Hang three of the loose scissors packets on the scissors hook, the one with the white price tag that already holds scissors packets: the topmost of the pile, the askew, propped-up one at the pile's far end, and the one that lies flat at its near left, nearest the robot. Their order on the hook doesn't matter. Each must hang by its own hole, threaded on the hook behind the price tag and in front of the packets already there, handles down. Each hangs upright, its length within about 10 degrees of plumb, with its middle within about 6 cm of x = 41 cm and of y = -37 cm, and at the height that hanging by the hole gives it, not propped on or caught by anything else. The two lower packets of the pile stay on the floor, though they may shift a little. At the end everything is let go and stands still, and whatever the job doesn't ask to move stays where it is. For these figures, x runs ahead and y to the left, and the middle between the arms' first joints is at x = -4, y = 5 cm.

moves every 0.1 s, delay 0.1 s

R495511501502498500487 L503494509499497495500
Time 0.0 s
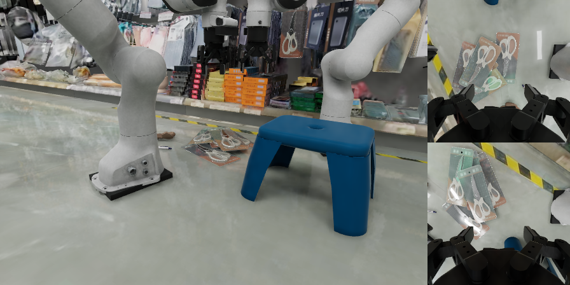C520 R538517504499600503600501498085e657434500 L499519498499600500428500431085e414434415

R491522503504497500487 L506488518498494490500
R484540505506495500491 L509479531496491483500
R480548506507494501500 L512475536495490480500
R478550507508493501500 L514473540495489479500
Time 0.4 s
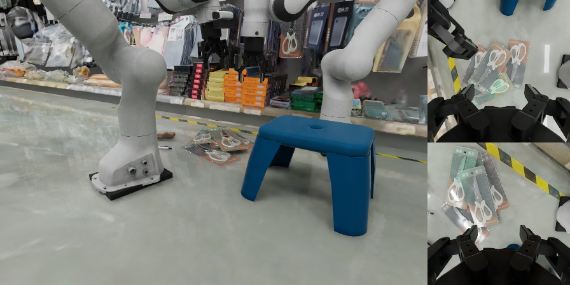C520 R534528505499600508600501504072e650431500 L501513506517598498437509423085e413434417

R479549507509493501500 L514474538495489479500
R478547507509494501500 L515474538495489479500
R478548506508494501500 L514473538495489479500
R478549507508493501500 L514473539495489479500
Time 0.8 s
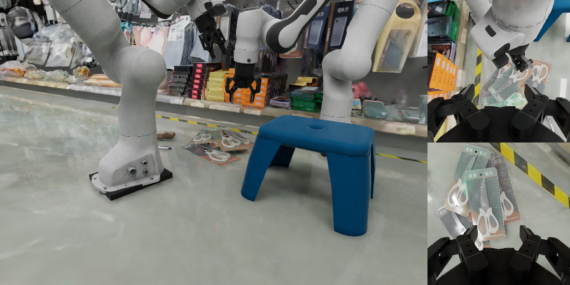C520 R526548507496598520599501514072e630427499 L507501523547588497456521413085e413432424

R478548507508493501500 L515473539495489478500
R480542506508495501500 L513477534496490481500
R482536505507496501500 L511480530497492484500
R487524504505497501500 L509485520498495489500
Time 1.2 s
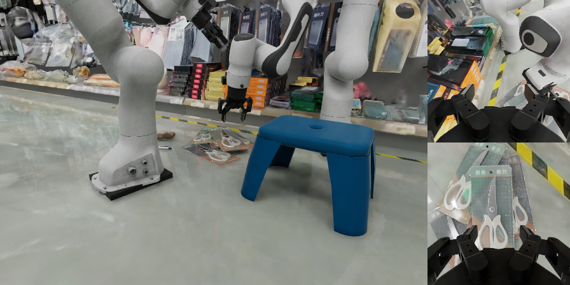C520 R519566509494596528597500522072e608427500 L511492536568573501475524406085e413431431

R491517503503497501500 L506490516498496492500
R496507502 L503497508499498496500
R498502501 L502499503
hold
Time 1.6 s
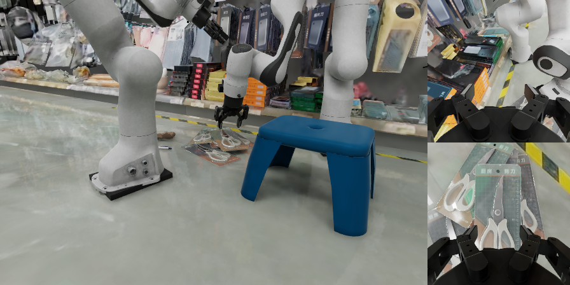C520 R515573510492594533596499526072e597430503 L513487542577564503484524404085e414430434

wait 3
R498514505 L502496506499498497500
R497529509501500501500 L504491512499496494500
R497529508 L503493511499497495500
R496519506 L506489517498496492500
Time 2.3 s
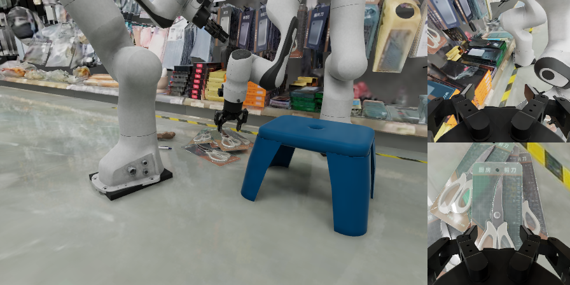C520 R515580513491594533597500526072e592432505 L514485545580560505488524404085e414430436

R495507505 L508483524497493487500
R498508504 L509478532497491484500
R501511501 L510481529497492484500
R499505499500500501460 L510480529497492484500
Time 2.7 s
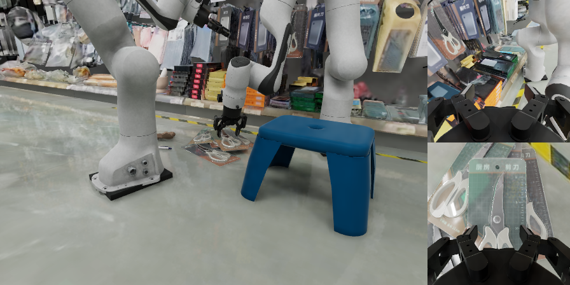C520 R514584515491594534597500526072e587434507 L517478555589545512503520402085e415430441

R499501499500500501460 L509480530497492485500
R499501499500500500460 L509479530497492485500
R500501500500500500460 L510478530498491484500
R500494500500500500460 L509480530498491484500
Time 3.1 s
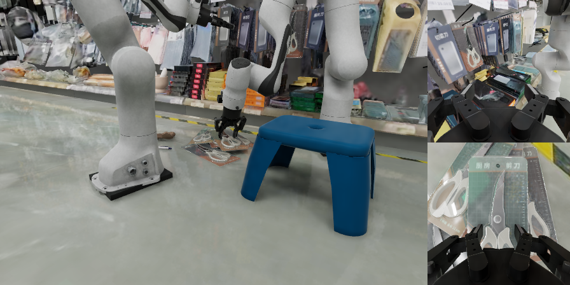C520 R514585514490594534597501526054e586434507 L521469567594525522519513403085e419429447

R500487500500500500460 L509480529497491485500
R501475499500500500460 L508482525498493488500
R502472499 L506486518499496491500
R502476499 L504491512499497493500
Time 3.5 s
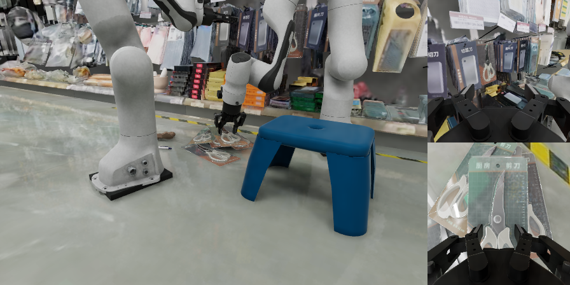C520 R514579514490594534596501526054e591432506 L524462577594508532532505405085e424428452

R501488500 L501495507499498496500
R501491500 L501496504500499498500
R501490500 L501497503
R500486500 L500497504500499498500
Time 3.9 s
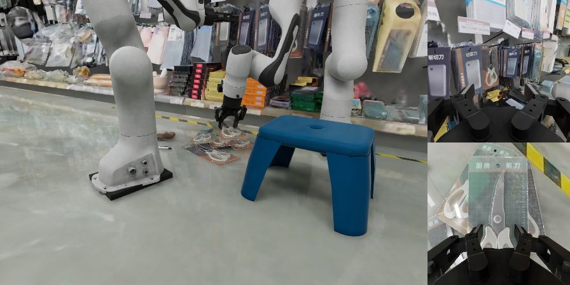C520 R514573514490594533597501526054e597430504 L524460580594503534534502406085e426428453

R501488499 L502497503
R501492499 L502498502
R501493499 L501498503500500499500
R500492499 L500497503
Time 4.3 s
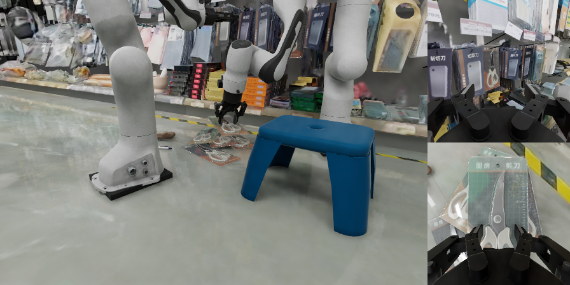C520 R514569515490594534597501526054e601429503 L525460581594502535535501406085e427428453

R501492499 L500498502500500498500
R501494499 L501498501
R501497499
hold
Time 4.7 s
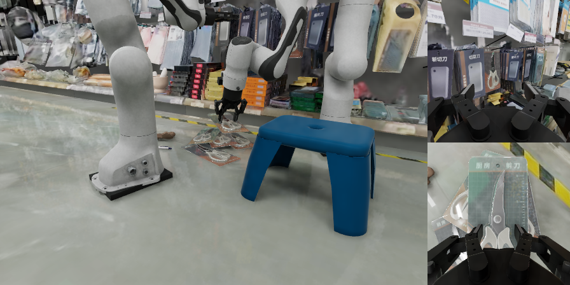C520 R514567515490594534597501526054e603428502 L525459581593500536536500407085e427428454

hold
hold
hold
hold
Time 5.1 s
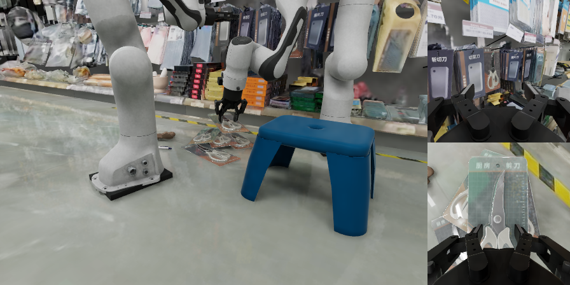C520 R514567514490594534597501526054e604428502 L525459581594500535535500406085e428428454

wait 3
R502485504504503499490 L502500503
R505471508508505499490 L504499505
R509449513513508498490 L506500508
R513441515515510498490 L507500509
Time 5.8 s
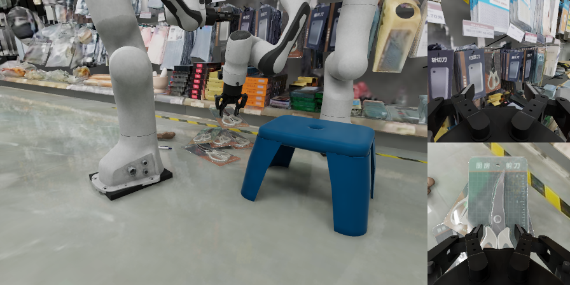C520 R515558517493591541598498521054e610427500 L526459583594500535535501406085e430428455

R518439520515511497490 L508500510
R519441520514510498490 L508499510
R524447523514511498490 L508499510
R524449523516511498490 L507500511
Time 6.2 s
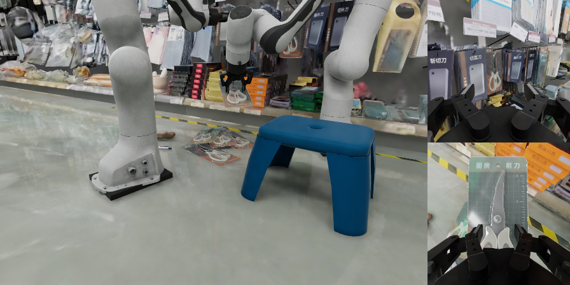C520 R522536524502582558599492507054e624426496 L529459586594500535535501406085e436428457

R527451525518512497490 L507500511
R529452527519512497490 L508500510
R533452530518512497490 L508499510
R535453531517511498490 L507499510
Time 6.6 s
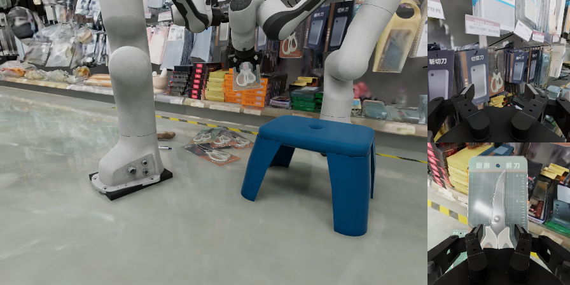C520 R536513535519562576598488485054e634427493 L533459591594500535535501406085e444428459

R537454531517511498490 L507500511
R536454531517510498490 L507500511
R535457531518511498490 L507500511
R534459532519512498490 L507500510
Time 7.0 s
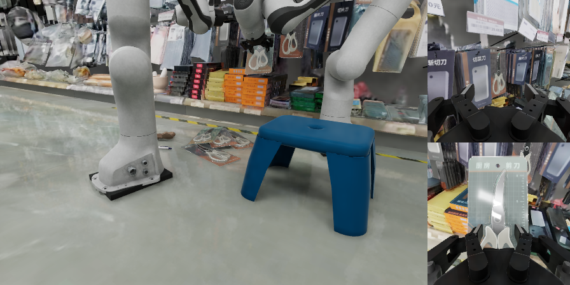C520 R552493548535542584594491466054e642429489 L536459595594500535535501406085e451429461

R532466534516510497490 L507500510
R530471536511507498490 L507500510
R530474541508504499490 L507500511
R531476545507503499490 L507500511499501500500
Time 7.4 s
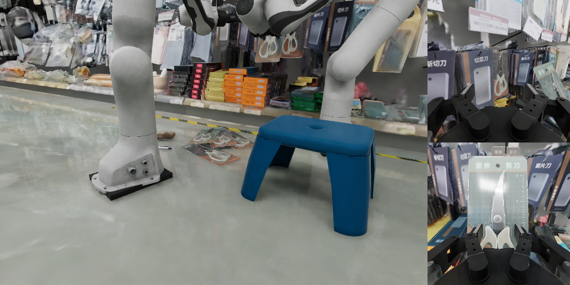C520 R566479561548524584587497452054e646431486 L539459599594500535535501406085e458431464

R525485542505502499490 L507500510
R521490538505502499490 L506500509
R512492527504501499490 L504500506
R508494519503500500490 L502500504
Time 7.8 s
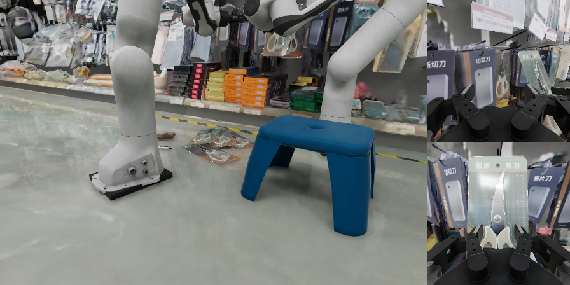C520 R576473577552518584585499447054e652434483 L542459602594500534534501406085e463433466

R503497509 L499500502
R501498504
hold
R498499502
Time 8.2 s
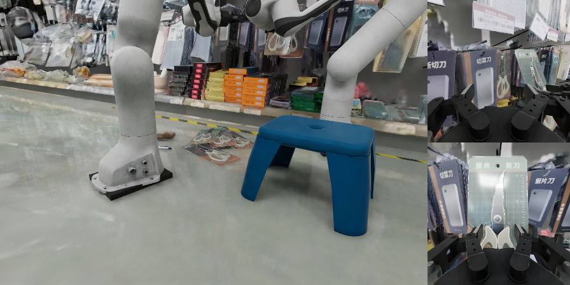C520 R578472580552517584585500447054e652434483 L542458603594500534534501406085e464434467

R498499502
R498499502
hold
hold
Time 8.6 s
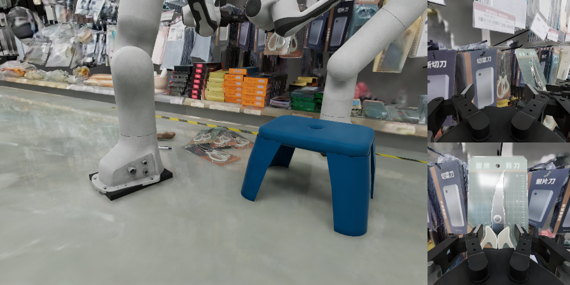C520 R578472580552516584585500448054e652434483 L542459603594500534534500406085e464434467

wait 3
R501491501
R502482501
R504476502
R504478502
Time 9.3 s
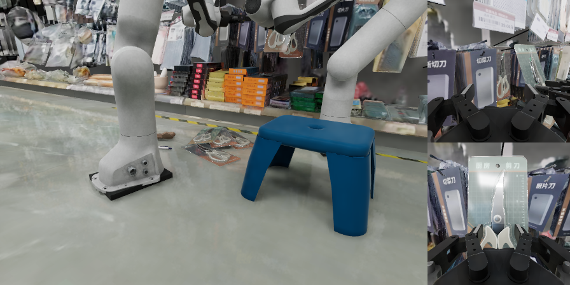C520 R578468581552516584585501448054e653434483 L542459603594500534534500406085e464434467

R505489505
R505496507
R506501508
R506502508
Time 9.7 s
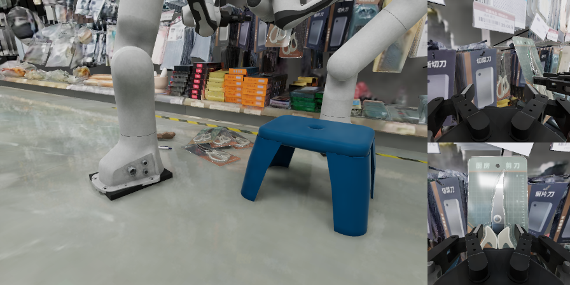C520 R580463583552516584585500447054e654435482 L542459603594500534534500406085e464434467

R506504508501500499490
R506506509503500498490
R506507509503500498490
R506508509503500498490
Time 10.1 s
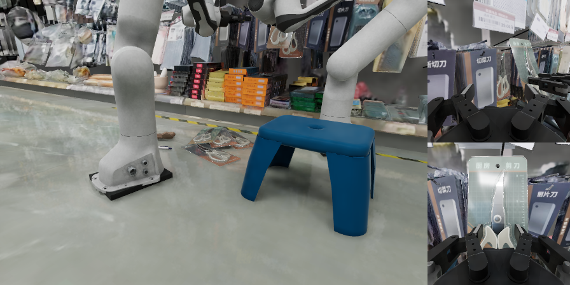C520 R582465587553513584585500447054e654435482 L542459603594500534534500406085e464434467

R510507515505500497490
R513508521508500495490
R518511530511499493490
R519510533513499492490
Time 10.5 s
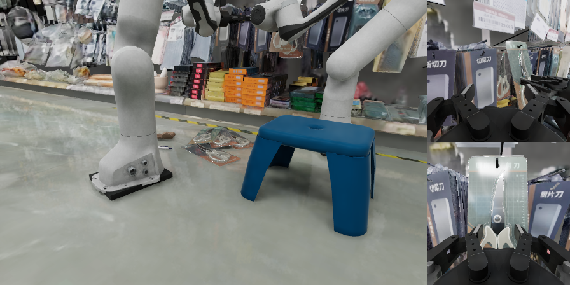C520 R587468593553502585585500447054e652434482 L542459603594500534534500406085e464434467

R520509534513499492490
R520507534513500492490
R516506529512500493490
R514506524511500494490
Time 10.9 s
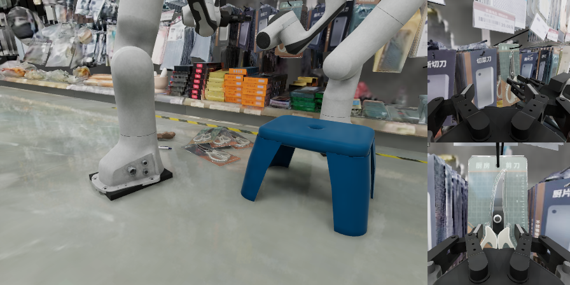C520 R595471607552480583585500447054e644431484 L542459603594500534534500406085e464434467

R506503511506499497490
R502500502
R499498497
R500499497
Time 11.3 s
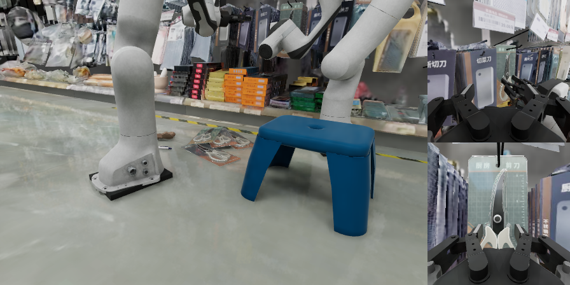C520 R597473612550472582585500448054e638429488 L542459603594500534534500406085e464434467

hold
hold
hold
hold
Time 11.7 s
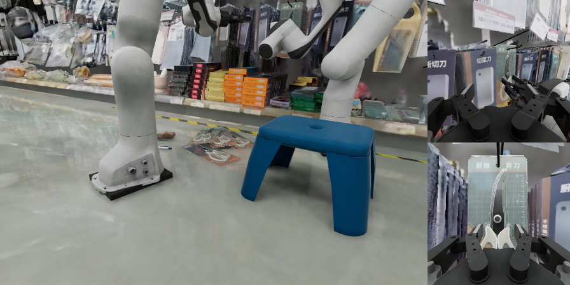C520 R597473611550472582585500448054e639429487 L542459603594500534534500406085e464434467

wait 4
R500500500500500500518
R500500500500500500518
R499501499500500500518
R498502497499500500512
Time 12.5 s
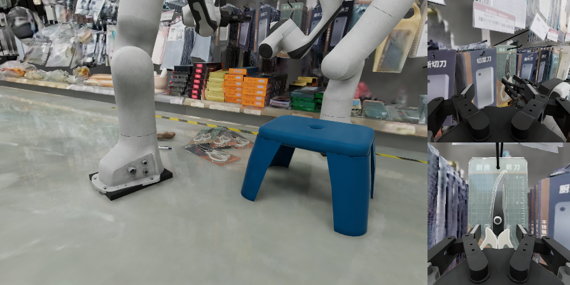C520 R597472611550472582585500448065e639429487 L542459603594500534534500406085e464434467

R493505489
R489506481
R477507462496500502500
R470507449492500503500
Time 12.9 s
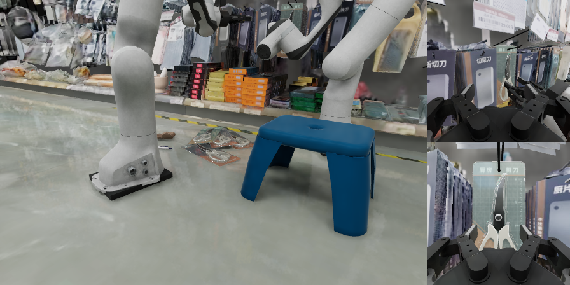C520 R593474605550474582585500448072e640429487 L542459603594500534534500406085e464434467

R464504440490499503500
R467505443490500503500
R465510448490500503500
R461512449491500503500
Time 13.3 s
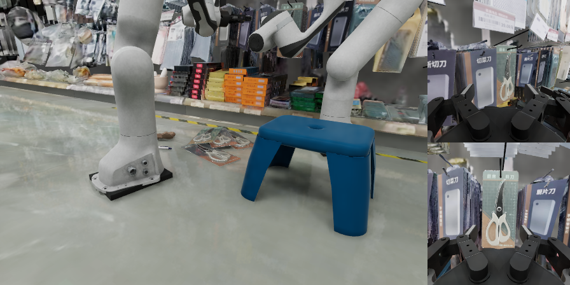C520 R581476585550485586586497449072e645431485 L542459603594500534534500406085e464434467

R457521457489500504500
R456528464488500504500
R453536476484500506500
R453541482481499507500
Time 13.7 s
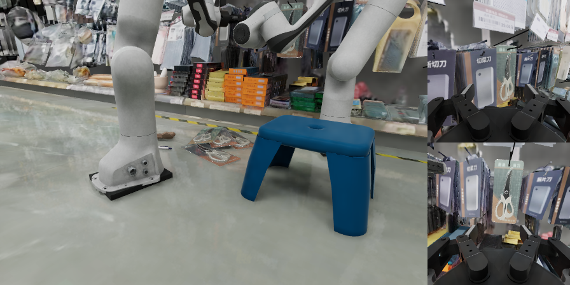C520 R561486565548505587587492452072e634428490 L542459603594500534534500406085e464434467

R452545489480499507500
R453545493482499506500
R452549493483499505500
R451548493483499506500
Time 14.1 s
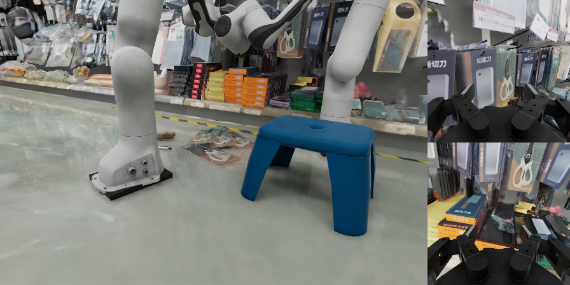C520 R542504559545533583589487457072e618426496 L542459603594500534534500406085e464434467

R452547493483500506500
R452546494482500506500
R452548494482499506500
R452548493482499506500
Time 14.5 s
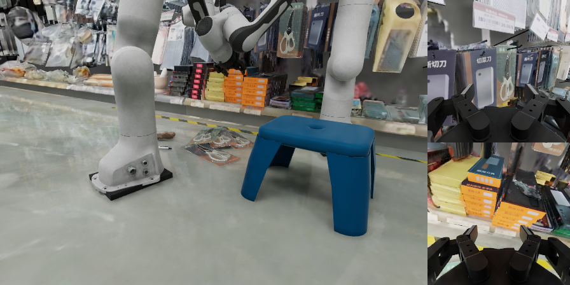C520 R524521556540554574591485462072e603428502 L542459603594500534534500406085e464434467

R457547491480499506500
R460546489478499507500
R464548487481499507500
R466552482485499505500
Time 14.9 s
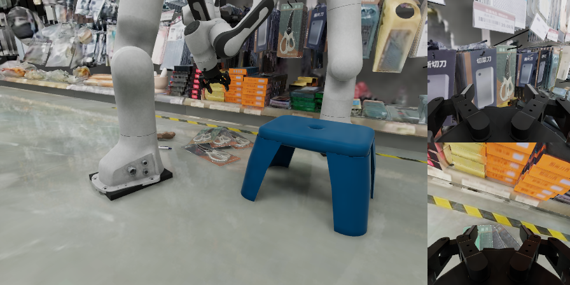C520 R504543550531579553594483470072e588434510 L542459603594500534534500406085e464434467

R469558475486499504500
R471557474484499505500
R479547478485499505500
R484541480487499505500
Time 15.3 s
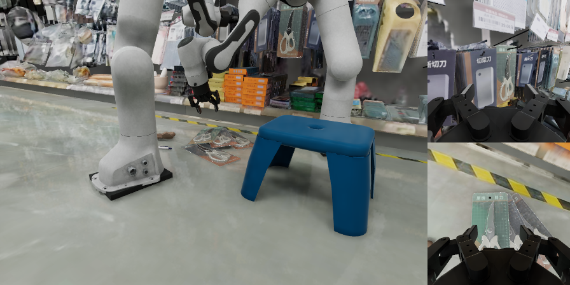C520 R493563541525589537595483475072e577441515 L542459603594500534534500406085e464434467

R489530486491500503500
R492522490493500502500
R496509498497500501500
R498503500
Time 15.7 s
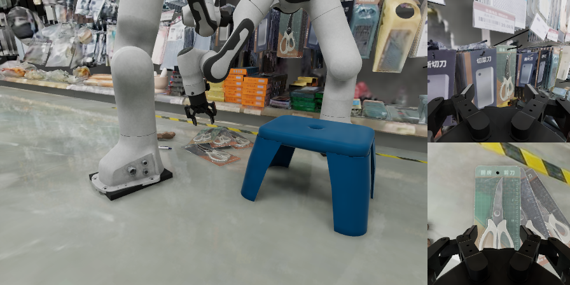C520 R488577534520595524597485479072e571446518 L542459603594500534534500406085e464434467

R501501502
R501501502
R501501503
R501501503
R500501502
hold
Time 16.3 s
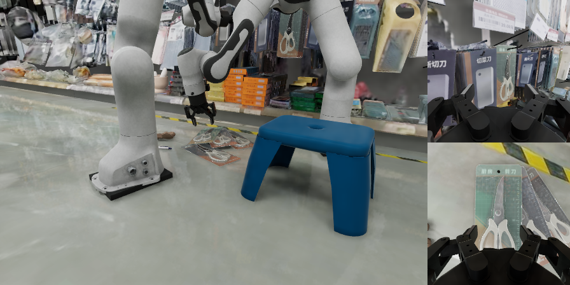C520 R488577534520595523597485479072e571446519 L542459603594500534534500406085e464434467

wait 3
R503515503
R506529506501500499500
R505526505
R502515504
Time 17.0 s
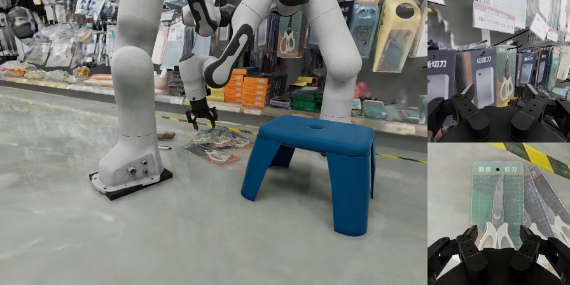C520 R490584535521595524596484478072e569448520 L542459603594500534534500406085e464434467

R500505505
R503507504
R502509501
R500504499500500500460
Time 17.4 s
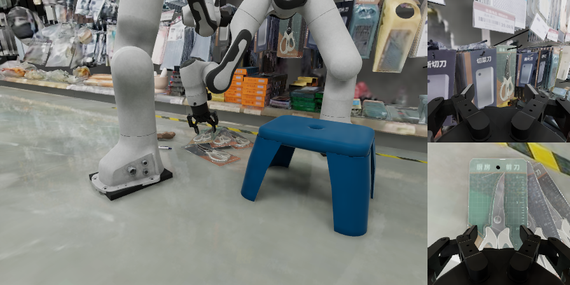C520 R490588537521595524596484478072e567450521 L542459603594500534534500406085e464434467

R500500500500500500460
R500500501500500500460
R500500501500500500460
R500493500500500500460
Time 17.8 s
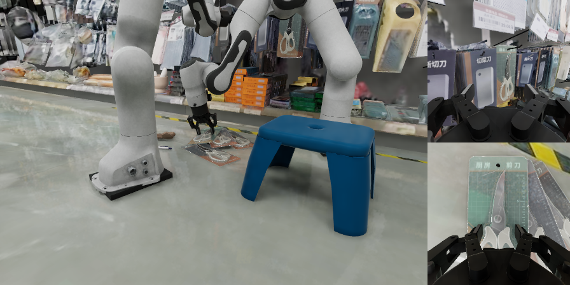C520 R490589537521595524596484478054e567451521 L542459603594500534534500406085e464434467

R500486500500500500460
R501472500500500499460
R502462499
R502459499
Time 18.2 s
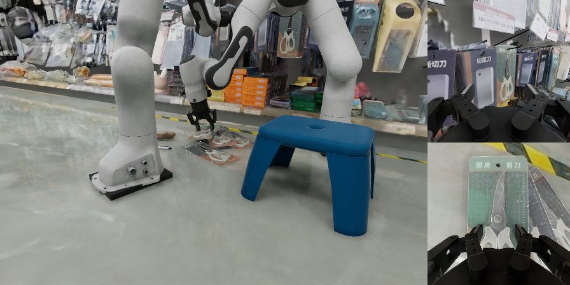C520 R490582537521595525596484478054e570448520 L542459603594500534534500406085e464434467

R502461499
R502479499
R501494499
R501503499
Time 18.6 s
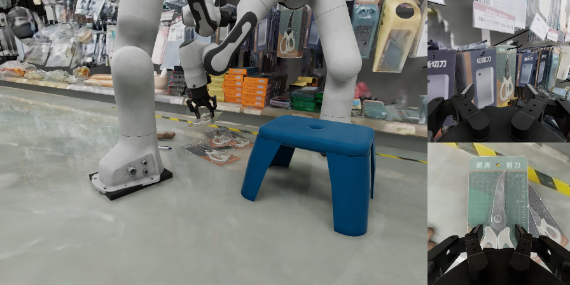C520 R490569537521595525596484478054e576442517 L542459603594500534534500406085e464434467

hold
R500497500
R500498500
hold
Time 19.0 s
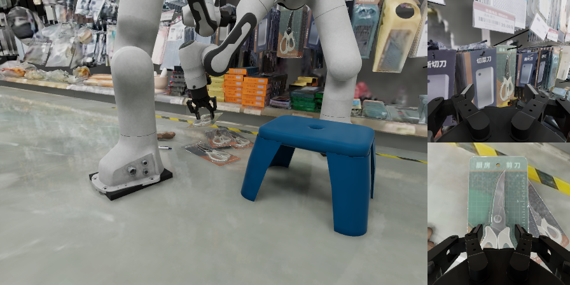C520 R490570537521595524596484478054e575442517 L542459603594500534534500406085e464434467

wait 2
R507490511505501499490
R514481522511502497490
R525465535518503496490
R531457537521504495490
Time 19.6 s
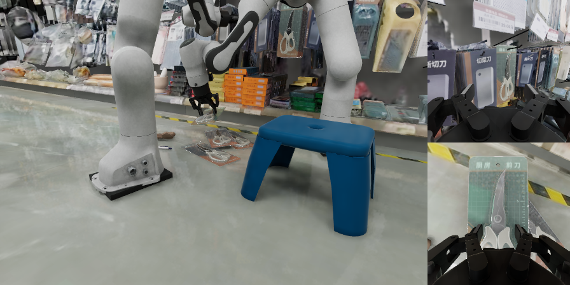C520 R494565543525591533595483475054e578440516 L542459603594500534534500406085e464434467

R537451535522504495490
R538450530520503495490
R540450520519503495490
R542449515519503495490
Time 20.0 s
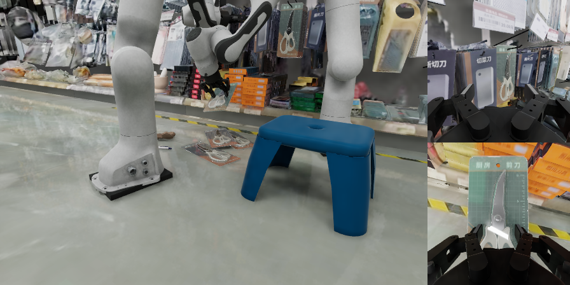C520 R510544557534575556592485465054e590433510 L542459603594500534534500406085e464434467

R543447507517502496490
R543447502515502497490
R544447499514502497490
R543447498513502497490
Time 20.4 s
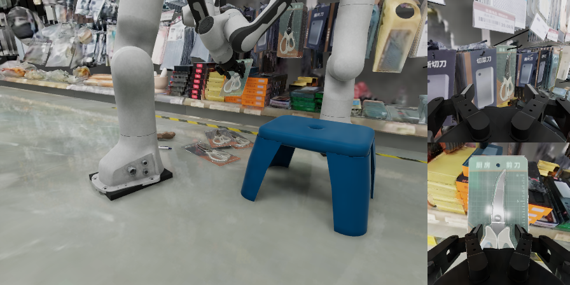C520 R528522560541558570590488458054e606428503 L542459603594500534534500406085e464434467

R543448497513502497490
R544447498512502497490
R544448498513501496490
R543448499513501496490
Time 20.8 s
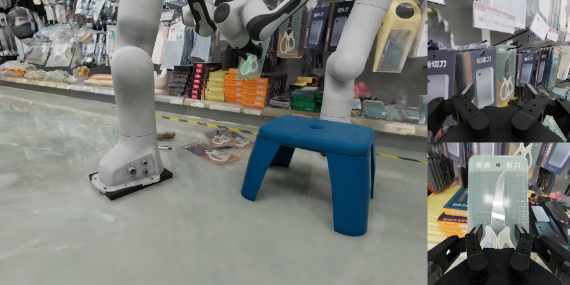C520 R544503559546544577588492453054e623426496 L542459603594500534534500406085e464434467

R543452508514501496490
R543455516513502497490
R540465530510501498490
R537472538507500498490
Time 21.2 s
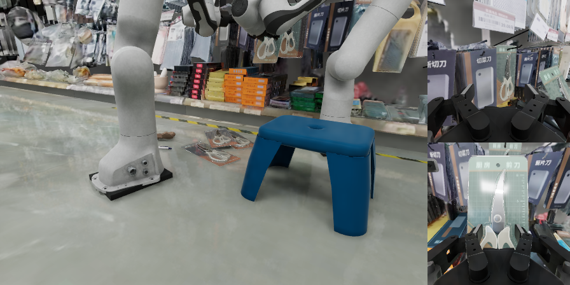C520 R564481562551525583586497449054e642429490 L542459603594500534534500406085e464434467

R529482540506500498490
R523488537505500498490
R512493527504499499490
R509494520
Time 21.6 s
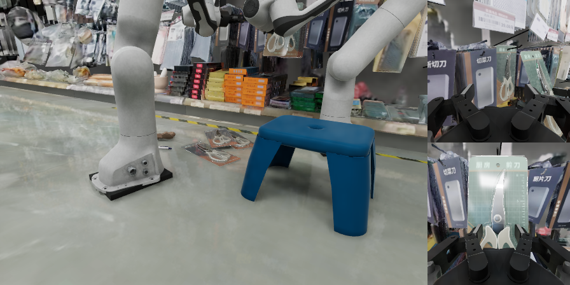C520 R576474577552517584585499447054e652433487 L542459603594500534534500406085e464434467

R504497508
R500499503
R498499501
R498499501
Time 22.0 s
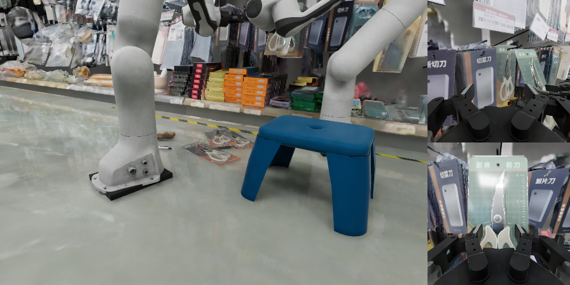C520 R579473580552516584585500448054e654434487 L542459603594500534534500406085e464434467

R498499501
R498499501
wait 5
R501491501
R501482502
R503476502
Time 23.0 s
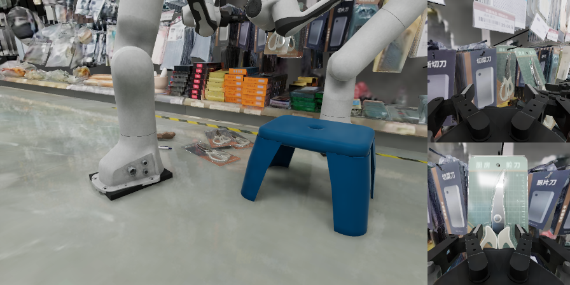C520 R578472581551516584586500448054e654434487 L542459603594500534534500406085e464434467

R504478502
R505488504
R505496507
R505501508
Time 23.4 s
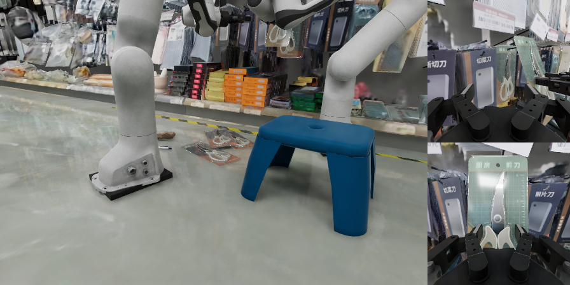C520 R579463582551516584585500448054e656435486 L542459603594500534534500406085e464434467

R505502508
R506503508501501499490
R507506509502501499490
R506508509503500499490
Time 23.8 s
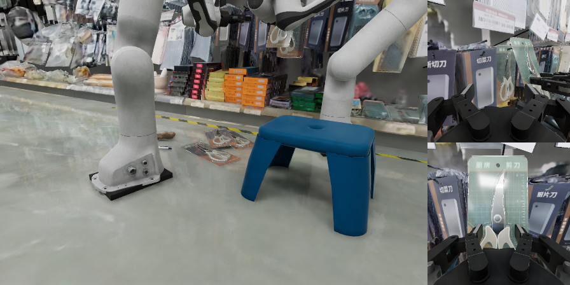C520 R581464585552515584585499447054e656435486 L542459603594500534534500406085e464434467

R506508509503499499490
R509507513506500497490
R512507517509500495490
R514509523511500493490
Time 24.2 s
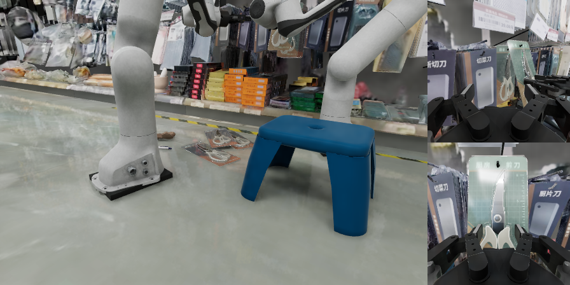C520 R583467589552509585585500447054e656435486 L542459603594500534534500406085e464434467

R515509525513500492490
R516506527514500492490
R516507527514500492490
R515506524512500493490
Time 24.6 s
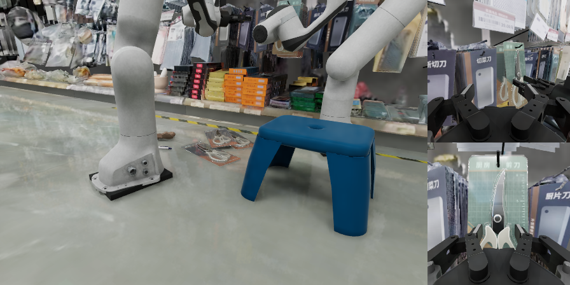C520 R590470600552485584585500447054e649432486 L542459603594500534534500406085e464434467

R513506521510500494490
R507503511505500497490
R503500503
R499498498
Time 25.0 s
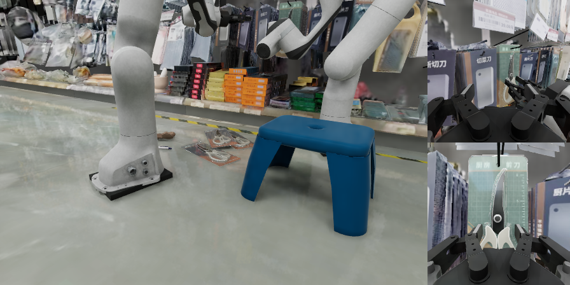C520 R595473607551472582585500447054e641429489 L542459603594500534534500406085e464434467

R501499498
R502501499
hold
hold
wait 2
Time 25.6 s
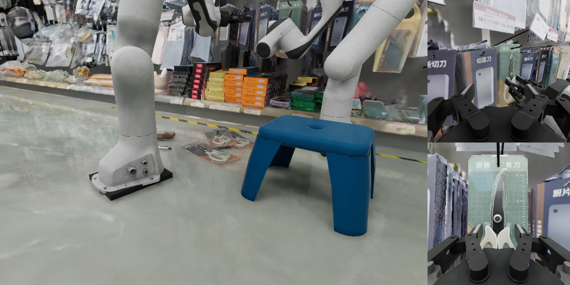C520 R595472607551473582585500447054e642429489 L542459603594500534534500406085e464434467

hold
hold
R500500499500500500518
R499500499500500500518
R499500498500500500518
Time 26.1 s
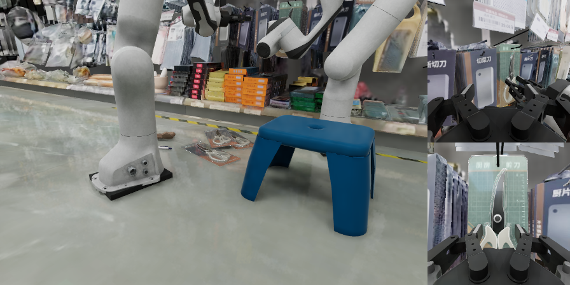C520 R595472607551473582585500447058e642429489 L542459603594500534534500406085e464434467

R498502497500500500511
R493504489
R488506481
R476507461495496500500
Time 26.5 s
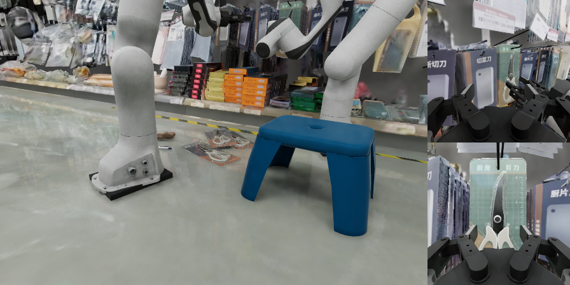C520 R593472604551473582585500447072e643430488 L542459603594500534534500406085e464434467

R467508448489493499500
R464506438487492499500
R467506441488494500500
R464513446489495499500
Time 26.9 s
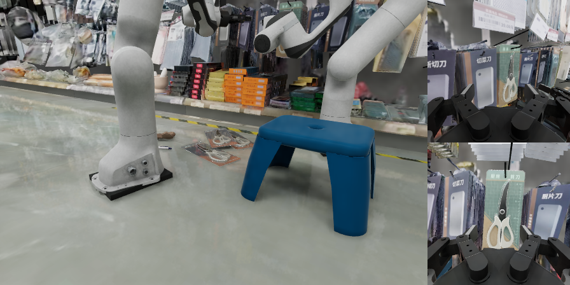C520 R581475586543483589589493455072e651433485 L542459603594500534534500406085e464434467

R462516446490495499500
R464520450488494499500
R466523455485492499500
R466527458482490499500
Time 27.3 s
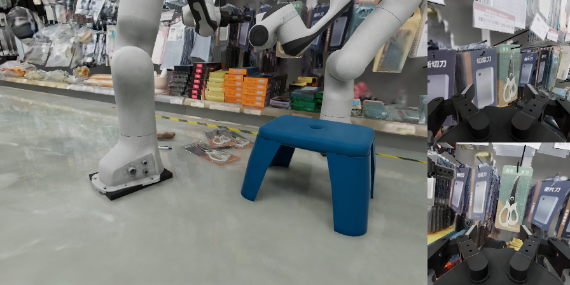C520 R566481564534497594593485466072e650432488 L542459603594500534534500406085e464434467

R465532458481489499500
R463538458481490499500
R462539458482490499500
R462539458482490499500
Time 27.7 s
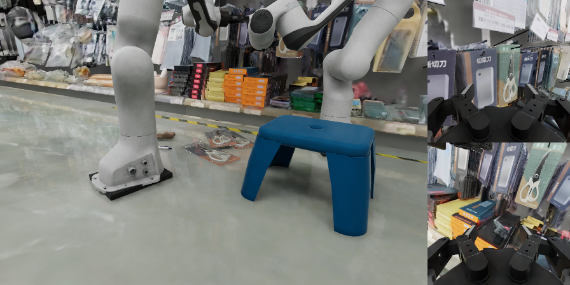C520 R549496544517526595597477489072e646430492 L542459603594500534534500406085e464434467

R462538458482490499500
R463538458482490498500
R462539458482490498500
R462539458482490499500
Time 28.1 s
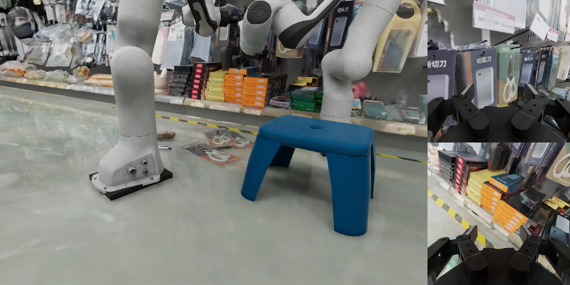C520 R533512526503550587596475511072e636427494 L542459603594500534534500406085e464434467

R462538459482490499500
R463539459481489498500
R465540460481489498500
R470540465480489498500
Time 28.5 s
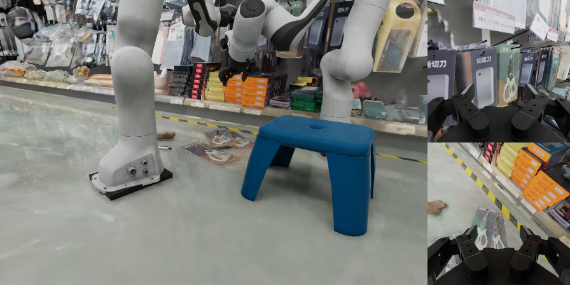C520 R519526510493569572593478530072e625426495 L542459603594500534534500406085e464434467

R475539470480489498500
R477547473483491499500
R477555472486492499500
R481565474487492498500
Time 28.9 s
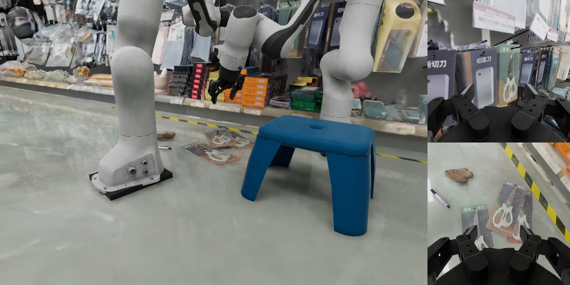C520 R507542497484586549586488549072e615426497 L542459603594500534534500406085e464434467

R482565479485492499500
R488556488487493500500
R492550489488493500500
R495535493492495500500
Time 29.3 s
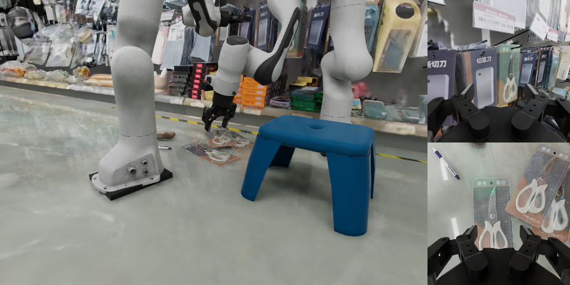C520 R501568487481594528579498561072e593431498 L542459603594500534534500406085e464434467

R495525495494496500500
R497510499
R499504499
hold
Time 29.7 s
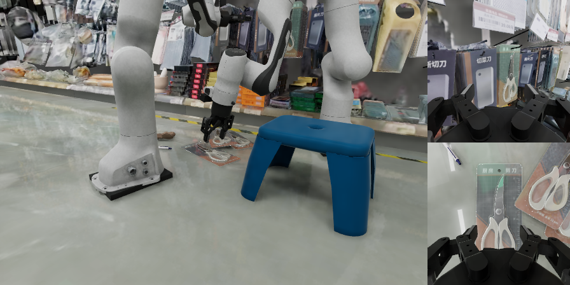C520 R499578485480596518576504565072e584435500 L542459603594500534534500406085e464434467

hold
R502501500
R502501500
hold
hold
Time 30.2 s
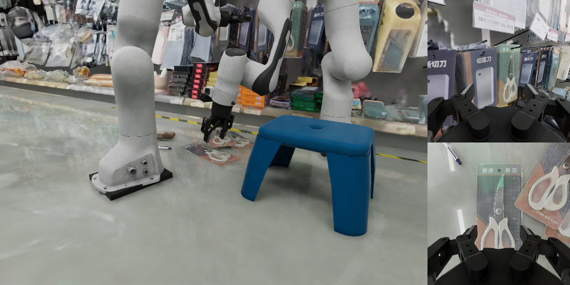C520 R499578484480596518576503565072e583436500 L542459603594500534534500406085e464434467

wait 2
R496515504502501500500
R493529507503501500500
R492531506
R492520504
R493509504
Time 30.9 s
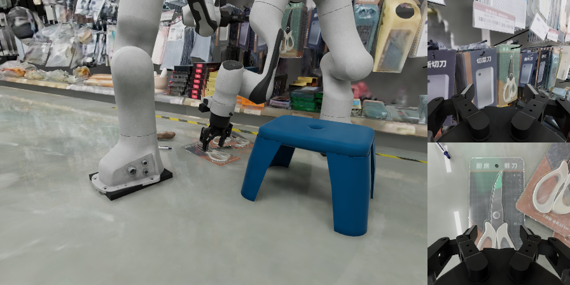C520 R498588487481596521576501565072e576440499 L542459603594500534534500406085e464434467

R497509502
R499511499
R499505499500500500460
R498500500501500500460
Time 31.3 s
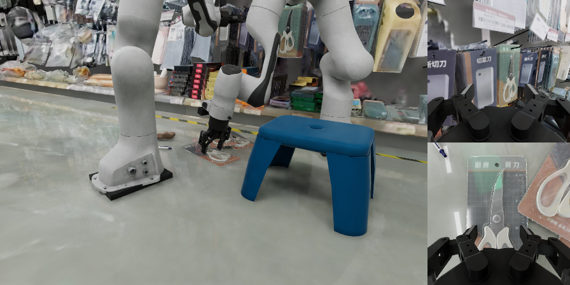C520 R497591488480596521576501565070e573443499 L542459603594500534534500406085e464434467

R499500500501500500460
R499500500500500500460
R499497500496500504460
R499493500492500509460
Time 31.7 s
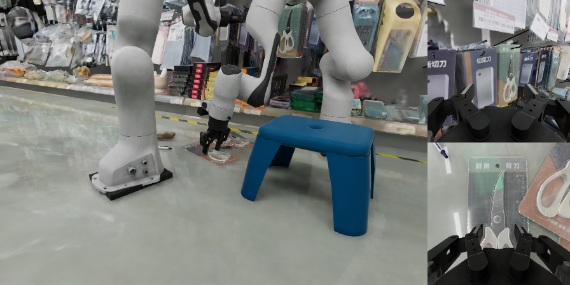C520 R496591488480596521576502565054e573443499 L542459603594500534534500406085e464434467

R499490499490500512460
R498490497491500511490
R490490491495499507490
R486491489499499503490
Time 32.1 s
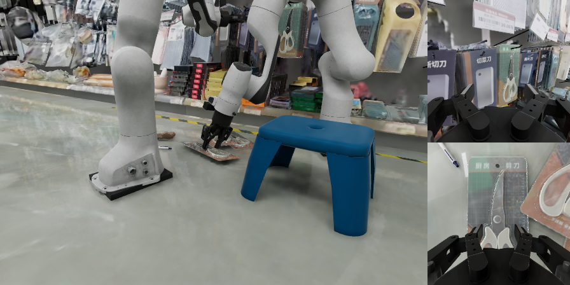C520 R495587487466594509575520563054e574441499 L542459603594500534534500406085e464434467

R488485491
R493478494
R499466500
R502462502
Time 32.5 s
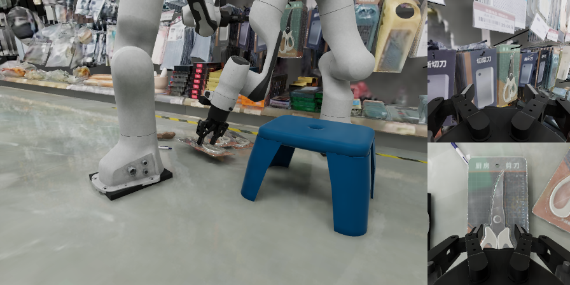C520 R491580483465593509574522564054e578439499 L542459603594500534534500406085e464434467

R503477500
R502493499
R500505499
R498502500
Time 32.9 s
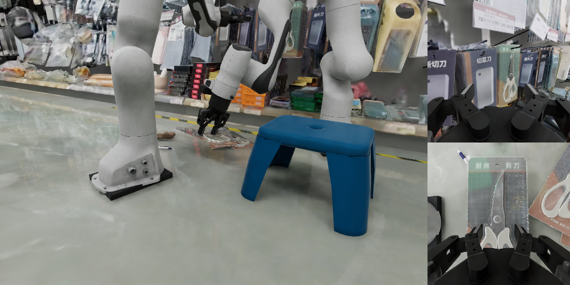C520 R492572484465593510574521564054e586434500 L542459603594500534534500406085e464434467

R498498500
hold
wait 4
R502487504503504499490
R504474507507508499490
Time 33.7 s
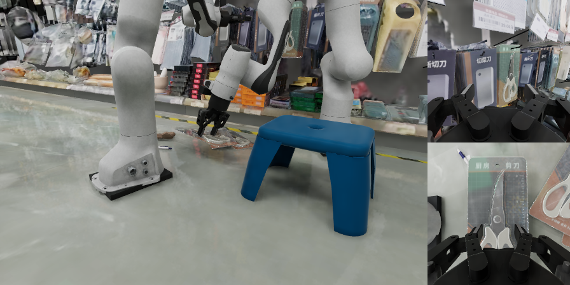C520 R492573484465593509574522564054e585435501 L542459603594500534534500406085e464434467

R509454512513513499490
R513446514516515498490
R518444520516516497490
R519445522515516498490
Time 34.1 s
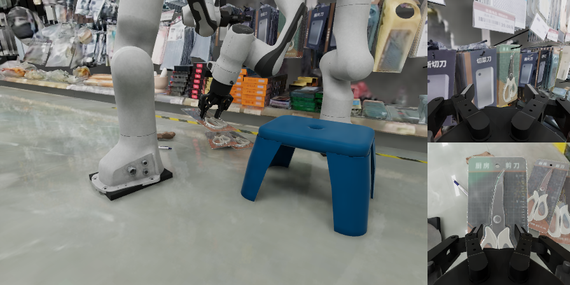C520 R495553490470590533586510551054e602429498 L542459603594500534534500406085e464434467

R523450526514515498490
R527453526513514498490
R529459527513514498490
R530462528515515498490
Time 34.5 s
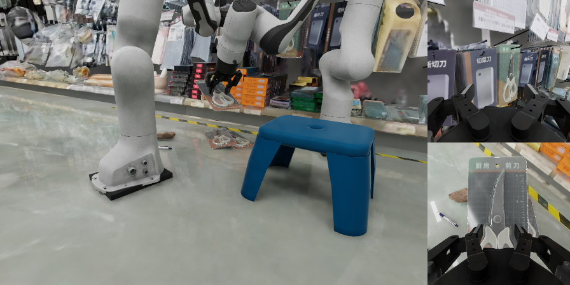C520 R505532502482581556595499531054e617426498 L542459603594500534534500406085e464434467

R534465531515515497490
R536465534514514498490
R539465537512513499490
R540466537512512499490
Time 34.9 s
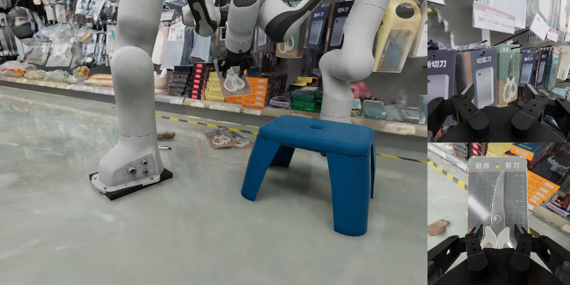C520 R520517516498567574599493509054e627426497 L542459603594500534534500406085e464434467

R539467535512511498490
R539466536512512498490
R538466536511512498490
R539466537511512498490
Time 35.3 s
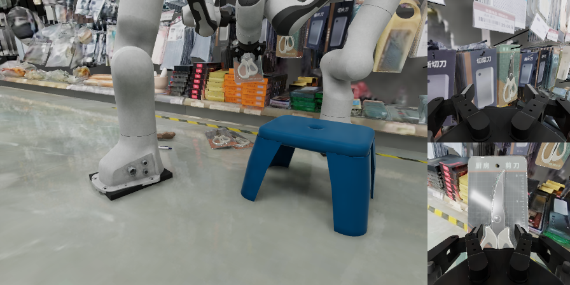C520 R536502531514553584599492489054e638428497 L542459603594500534534500406085e464434467

R538467536512511498490
R539467537512512498490
R536470535513513498490
R533472534514515498490
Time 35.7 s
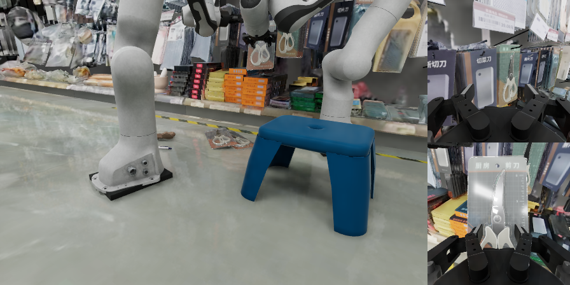C520 R553488547530536588595494470054e646430495 L542459603594500534534500406085e464434467

R530478535511511498490
R529480538506507498490
R531481542504504499490
R532481543504504499490
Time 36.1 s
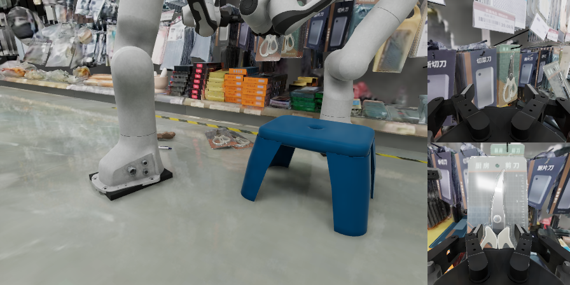C520 R566478562545523587589498455054e650431493 L542459603594500534534500406085e464434467

R525488539504504498490
R519492535504505498490
R512495524503503499490
R508497517502502499490
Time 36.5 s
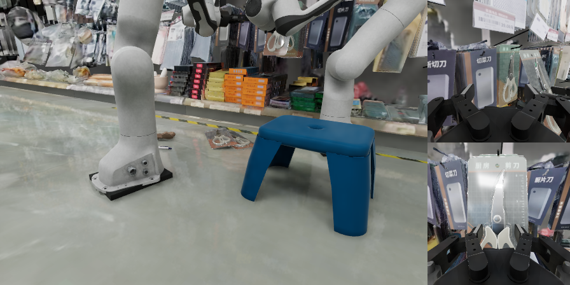C520 R577473578551516585586500448054e655433491 L542459603594500534534500406085e464434467

R503499507
R501500502
hold
hold
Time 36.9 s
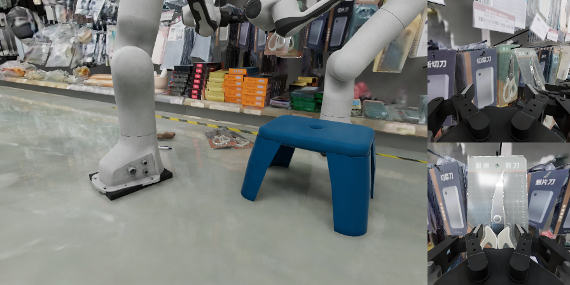C520 R578472581552515584585501447054e655433490 L542459603594500534534500406085e464434467

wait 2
R500492500
R501483501
R502477502
R503478504500500501490
R504488506
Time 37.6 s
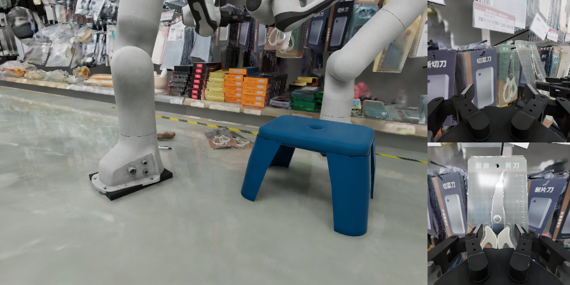C520 R578465581552515584585501447054e656434490 L542459603594500534534500406085e464434467

R505495508
R505501508
R505502508
R505503509501500499490
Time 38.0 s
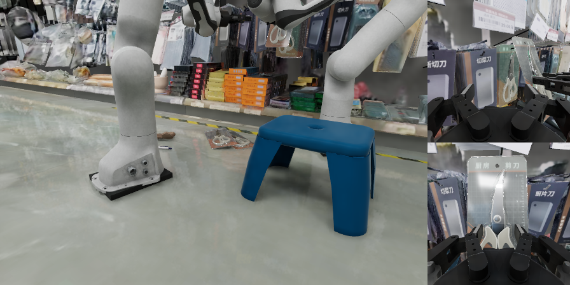C520 R580464584552516584585501447054e657435490 L542459603594500534534500406085e464434467

R505505510502500498490
R505507510502500498490
R505507510502500498490
R507506512506500497490
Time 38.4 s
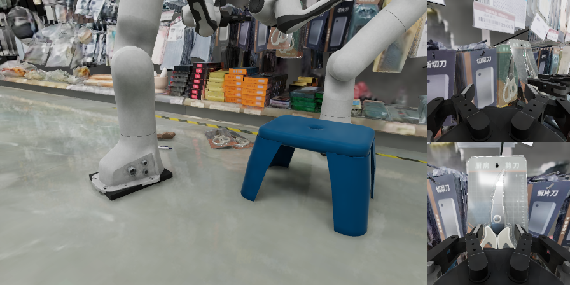C520 R582466587553513584585500447054e657435489 L542459603594500534534500406085e464434467

R508507515509500495490
R509509517511499493490
R509507518512500492490
R510505519513500492490
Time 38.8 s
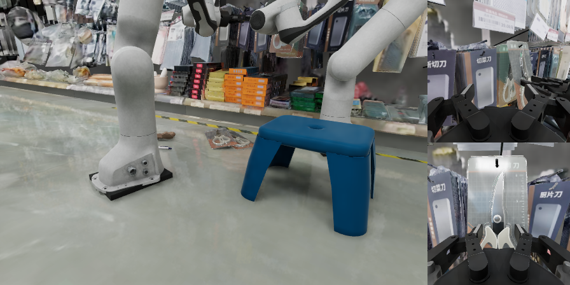C520 R586468593553497585585501447054e654433489 L542459603594500534534500406085e464434467

R511505519514500492490
R511506520512499493490
R512506519511500493490
R507503512506500496490
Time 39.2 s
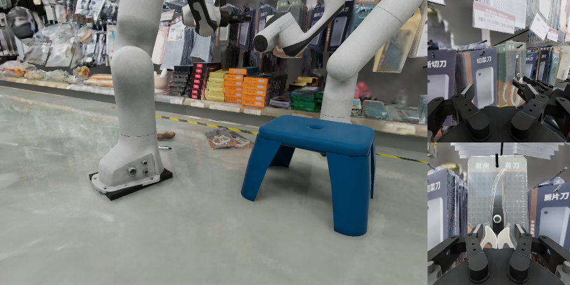C520 R591471600551476583585501447054e647431490 L542459603594500534534500406085e464434467

R501501505
R498498499
hold
hold
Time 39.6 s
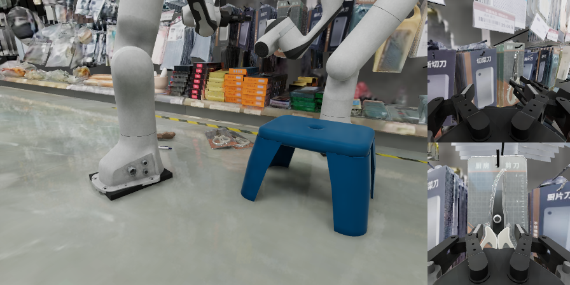C520 R591471602551472582585501448054e644430491 L542459603594500534534500406085e464434467

hold
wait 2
R500500500500500500518
R500500500500500500518
R499500498500500500518
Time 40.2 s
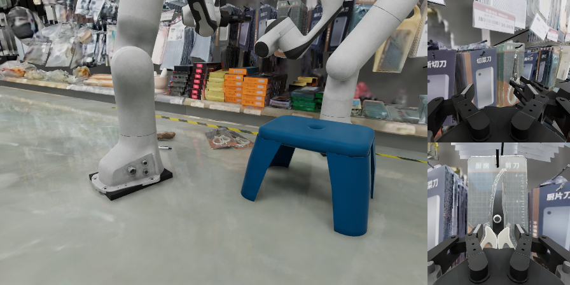C520 R592471602551472582585501447057e644430491 L542459603594500534534500406085e464434467

R498501497500500500511
R493504489500500500515
R489506481500500500513
R479503465500500500513
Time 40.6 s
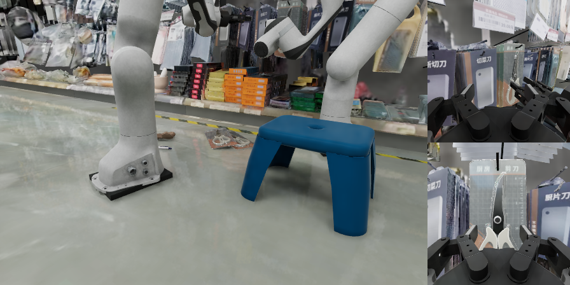C520 R590471599550472582585501448075e644430491 L542459603594500534534500406085e464434467

R472500455500500500506
R472498455
R477499463
R486500478
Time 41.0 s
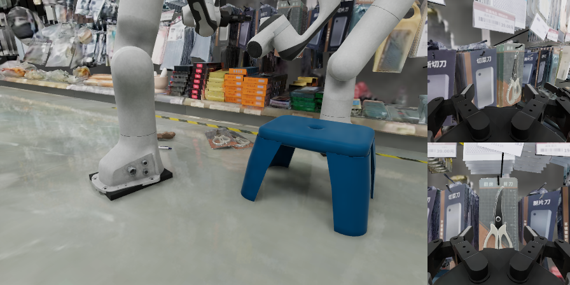C520 R579471582550472582586500448085e642429491 L542459603594500534534500406085e464434467

R489500484
R495501493
R498501498
hold
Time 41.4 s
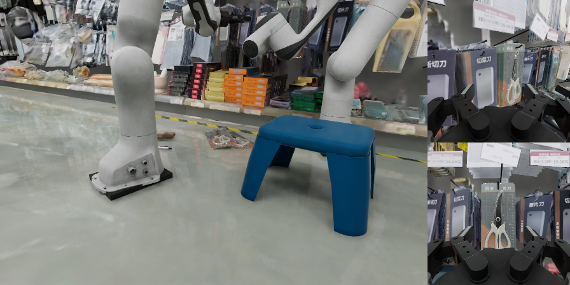C520 R576471576550472582585500448085e639428492 L542459603594500534534500406085e464434467

hold
hold
hold
hold
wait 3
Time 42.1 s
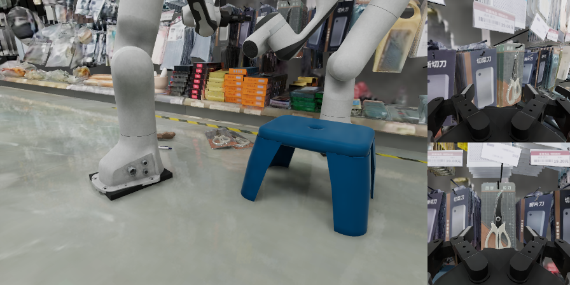C520 R576471577550472582585500448085e639428492 L542459603594500534534500406085e464434467

hold
hold
hold
hold
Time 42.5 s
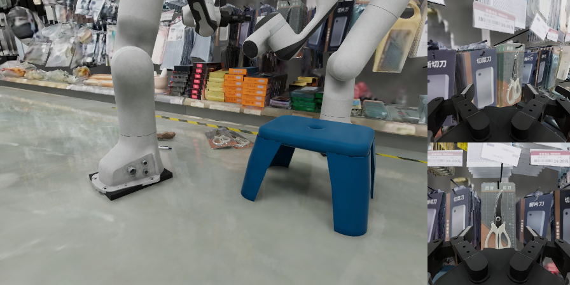C520 R576471577550472582585500448085e639428492 L542459603594500534534500406085e464434467

hold
hold
hold
hold
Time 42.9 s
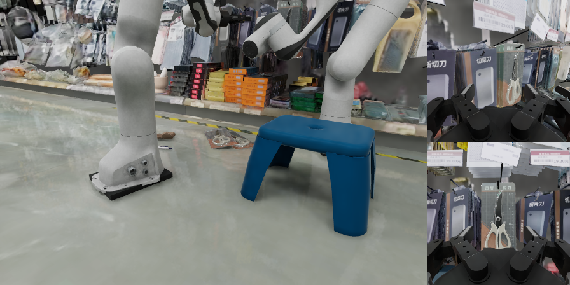C520 R576471577550472582585500448085e639428492 L542459603594500534534500406085e464434467

hold
hold
hold
hold
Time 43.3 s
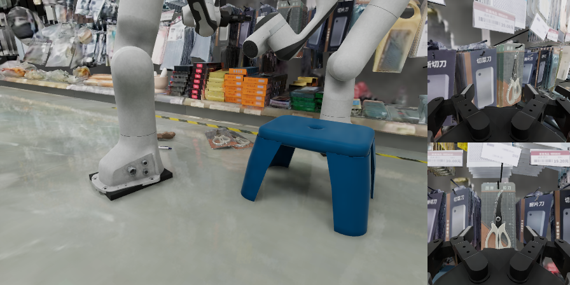C520 R576471577550472582585500448085e639428492 L542459603594500534534500406085e464434467

done
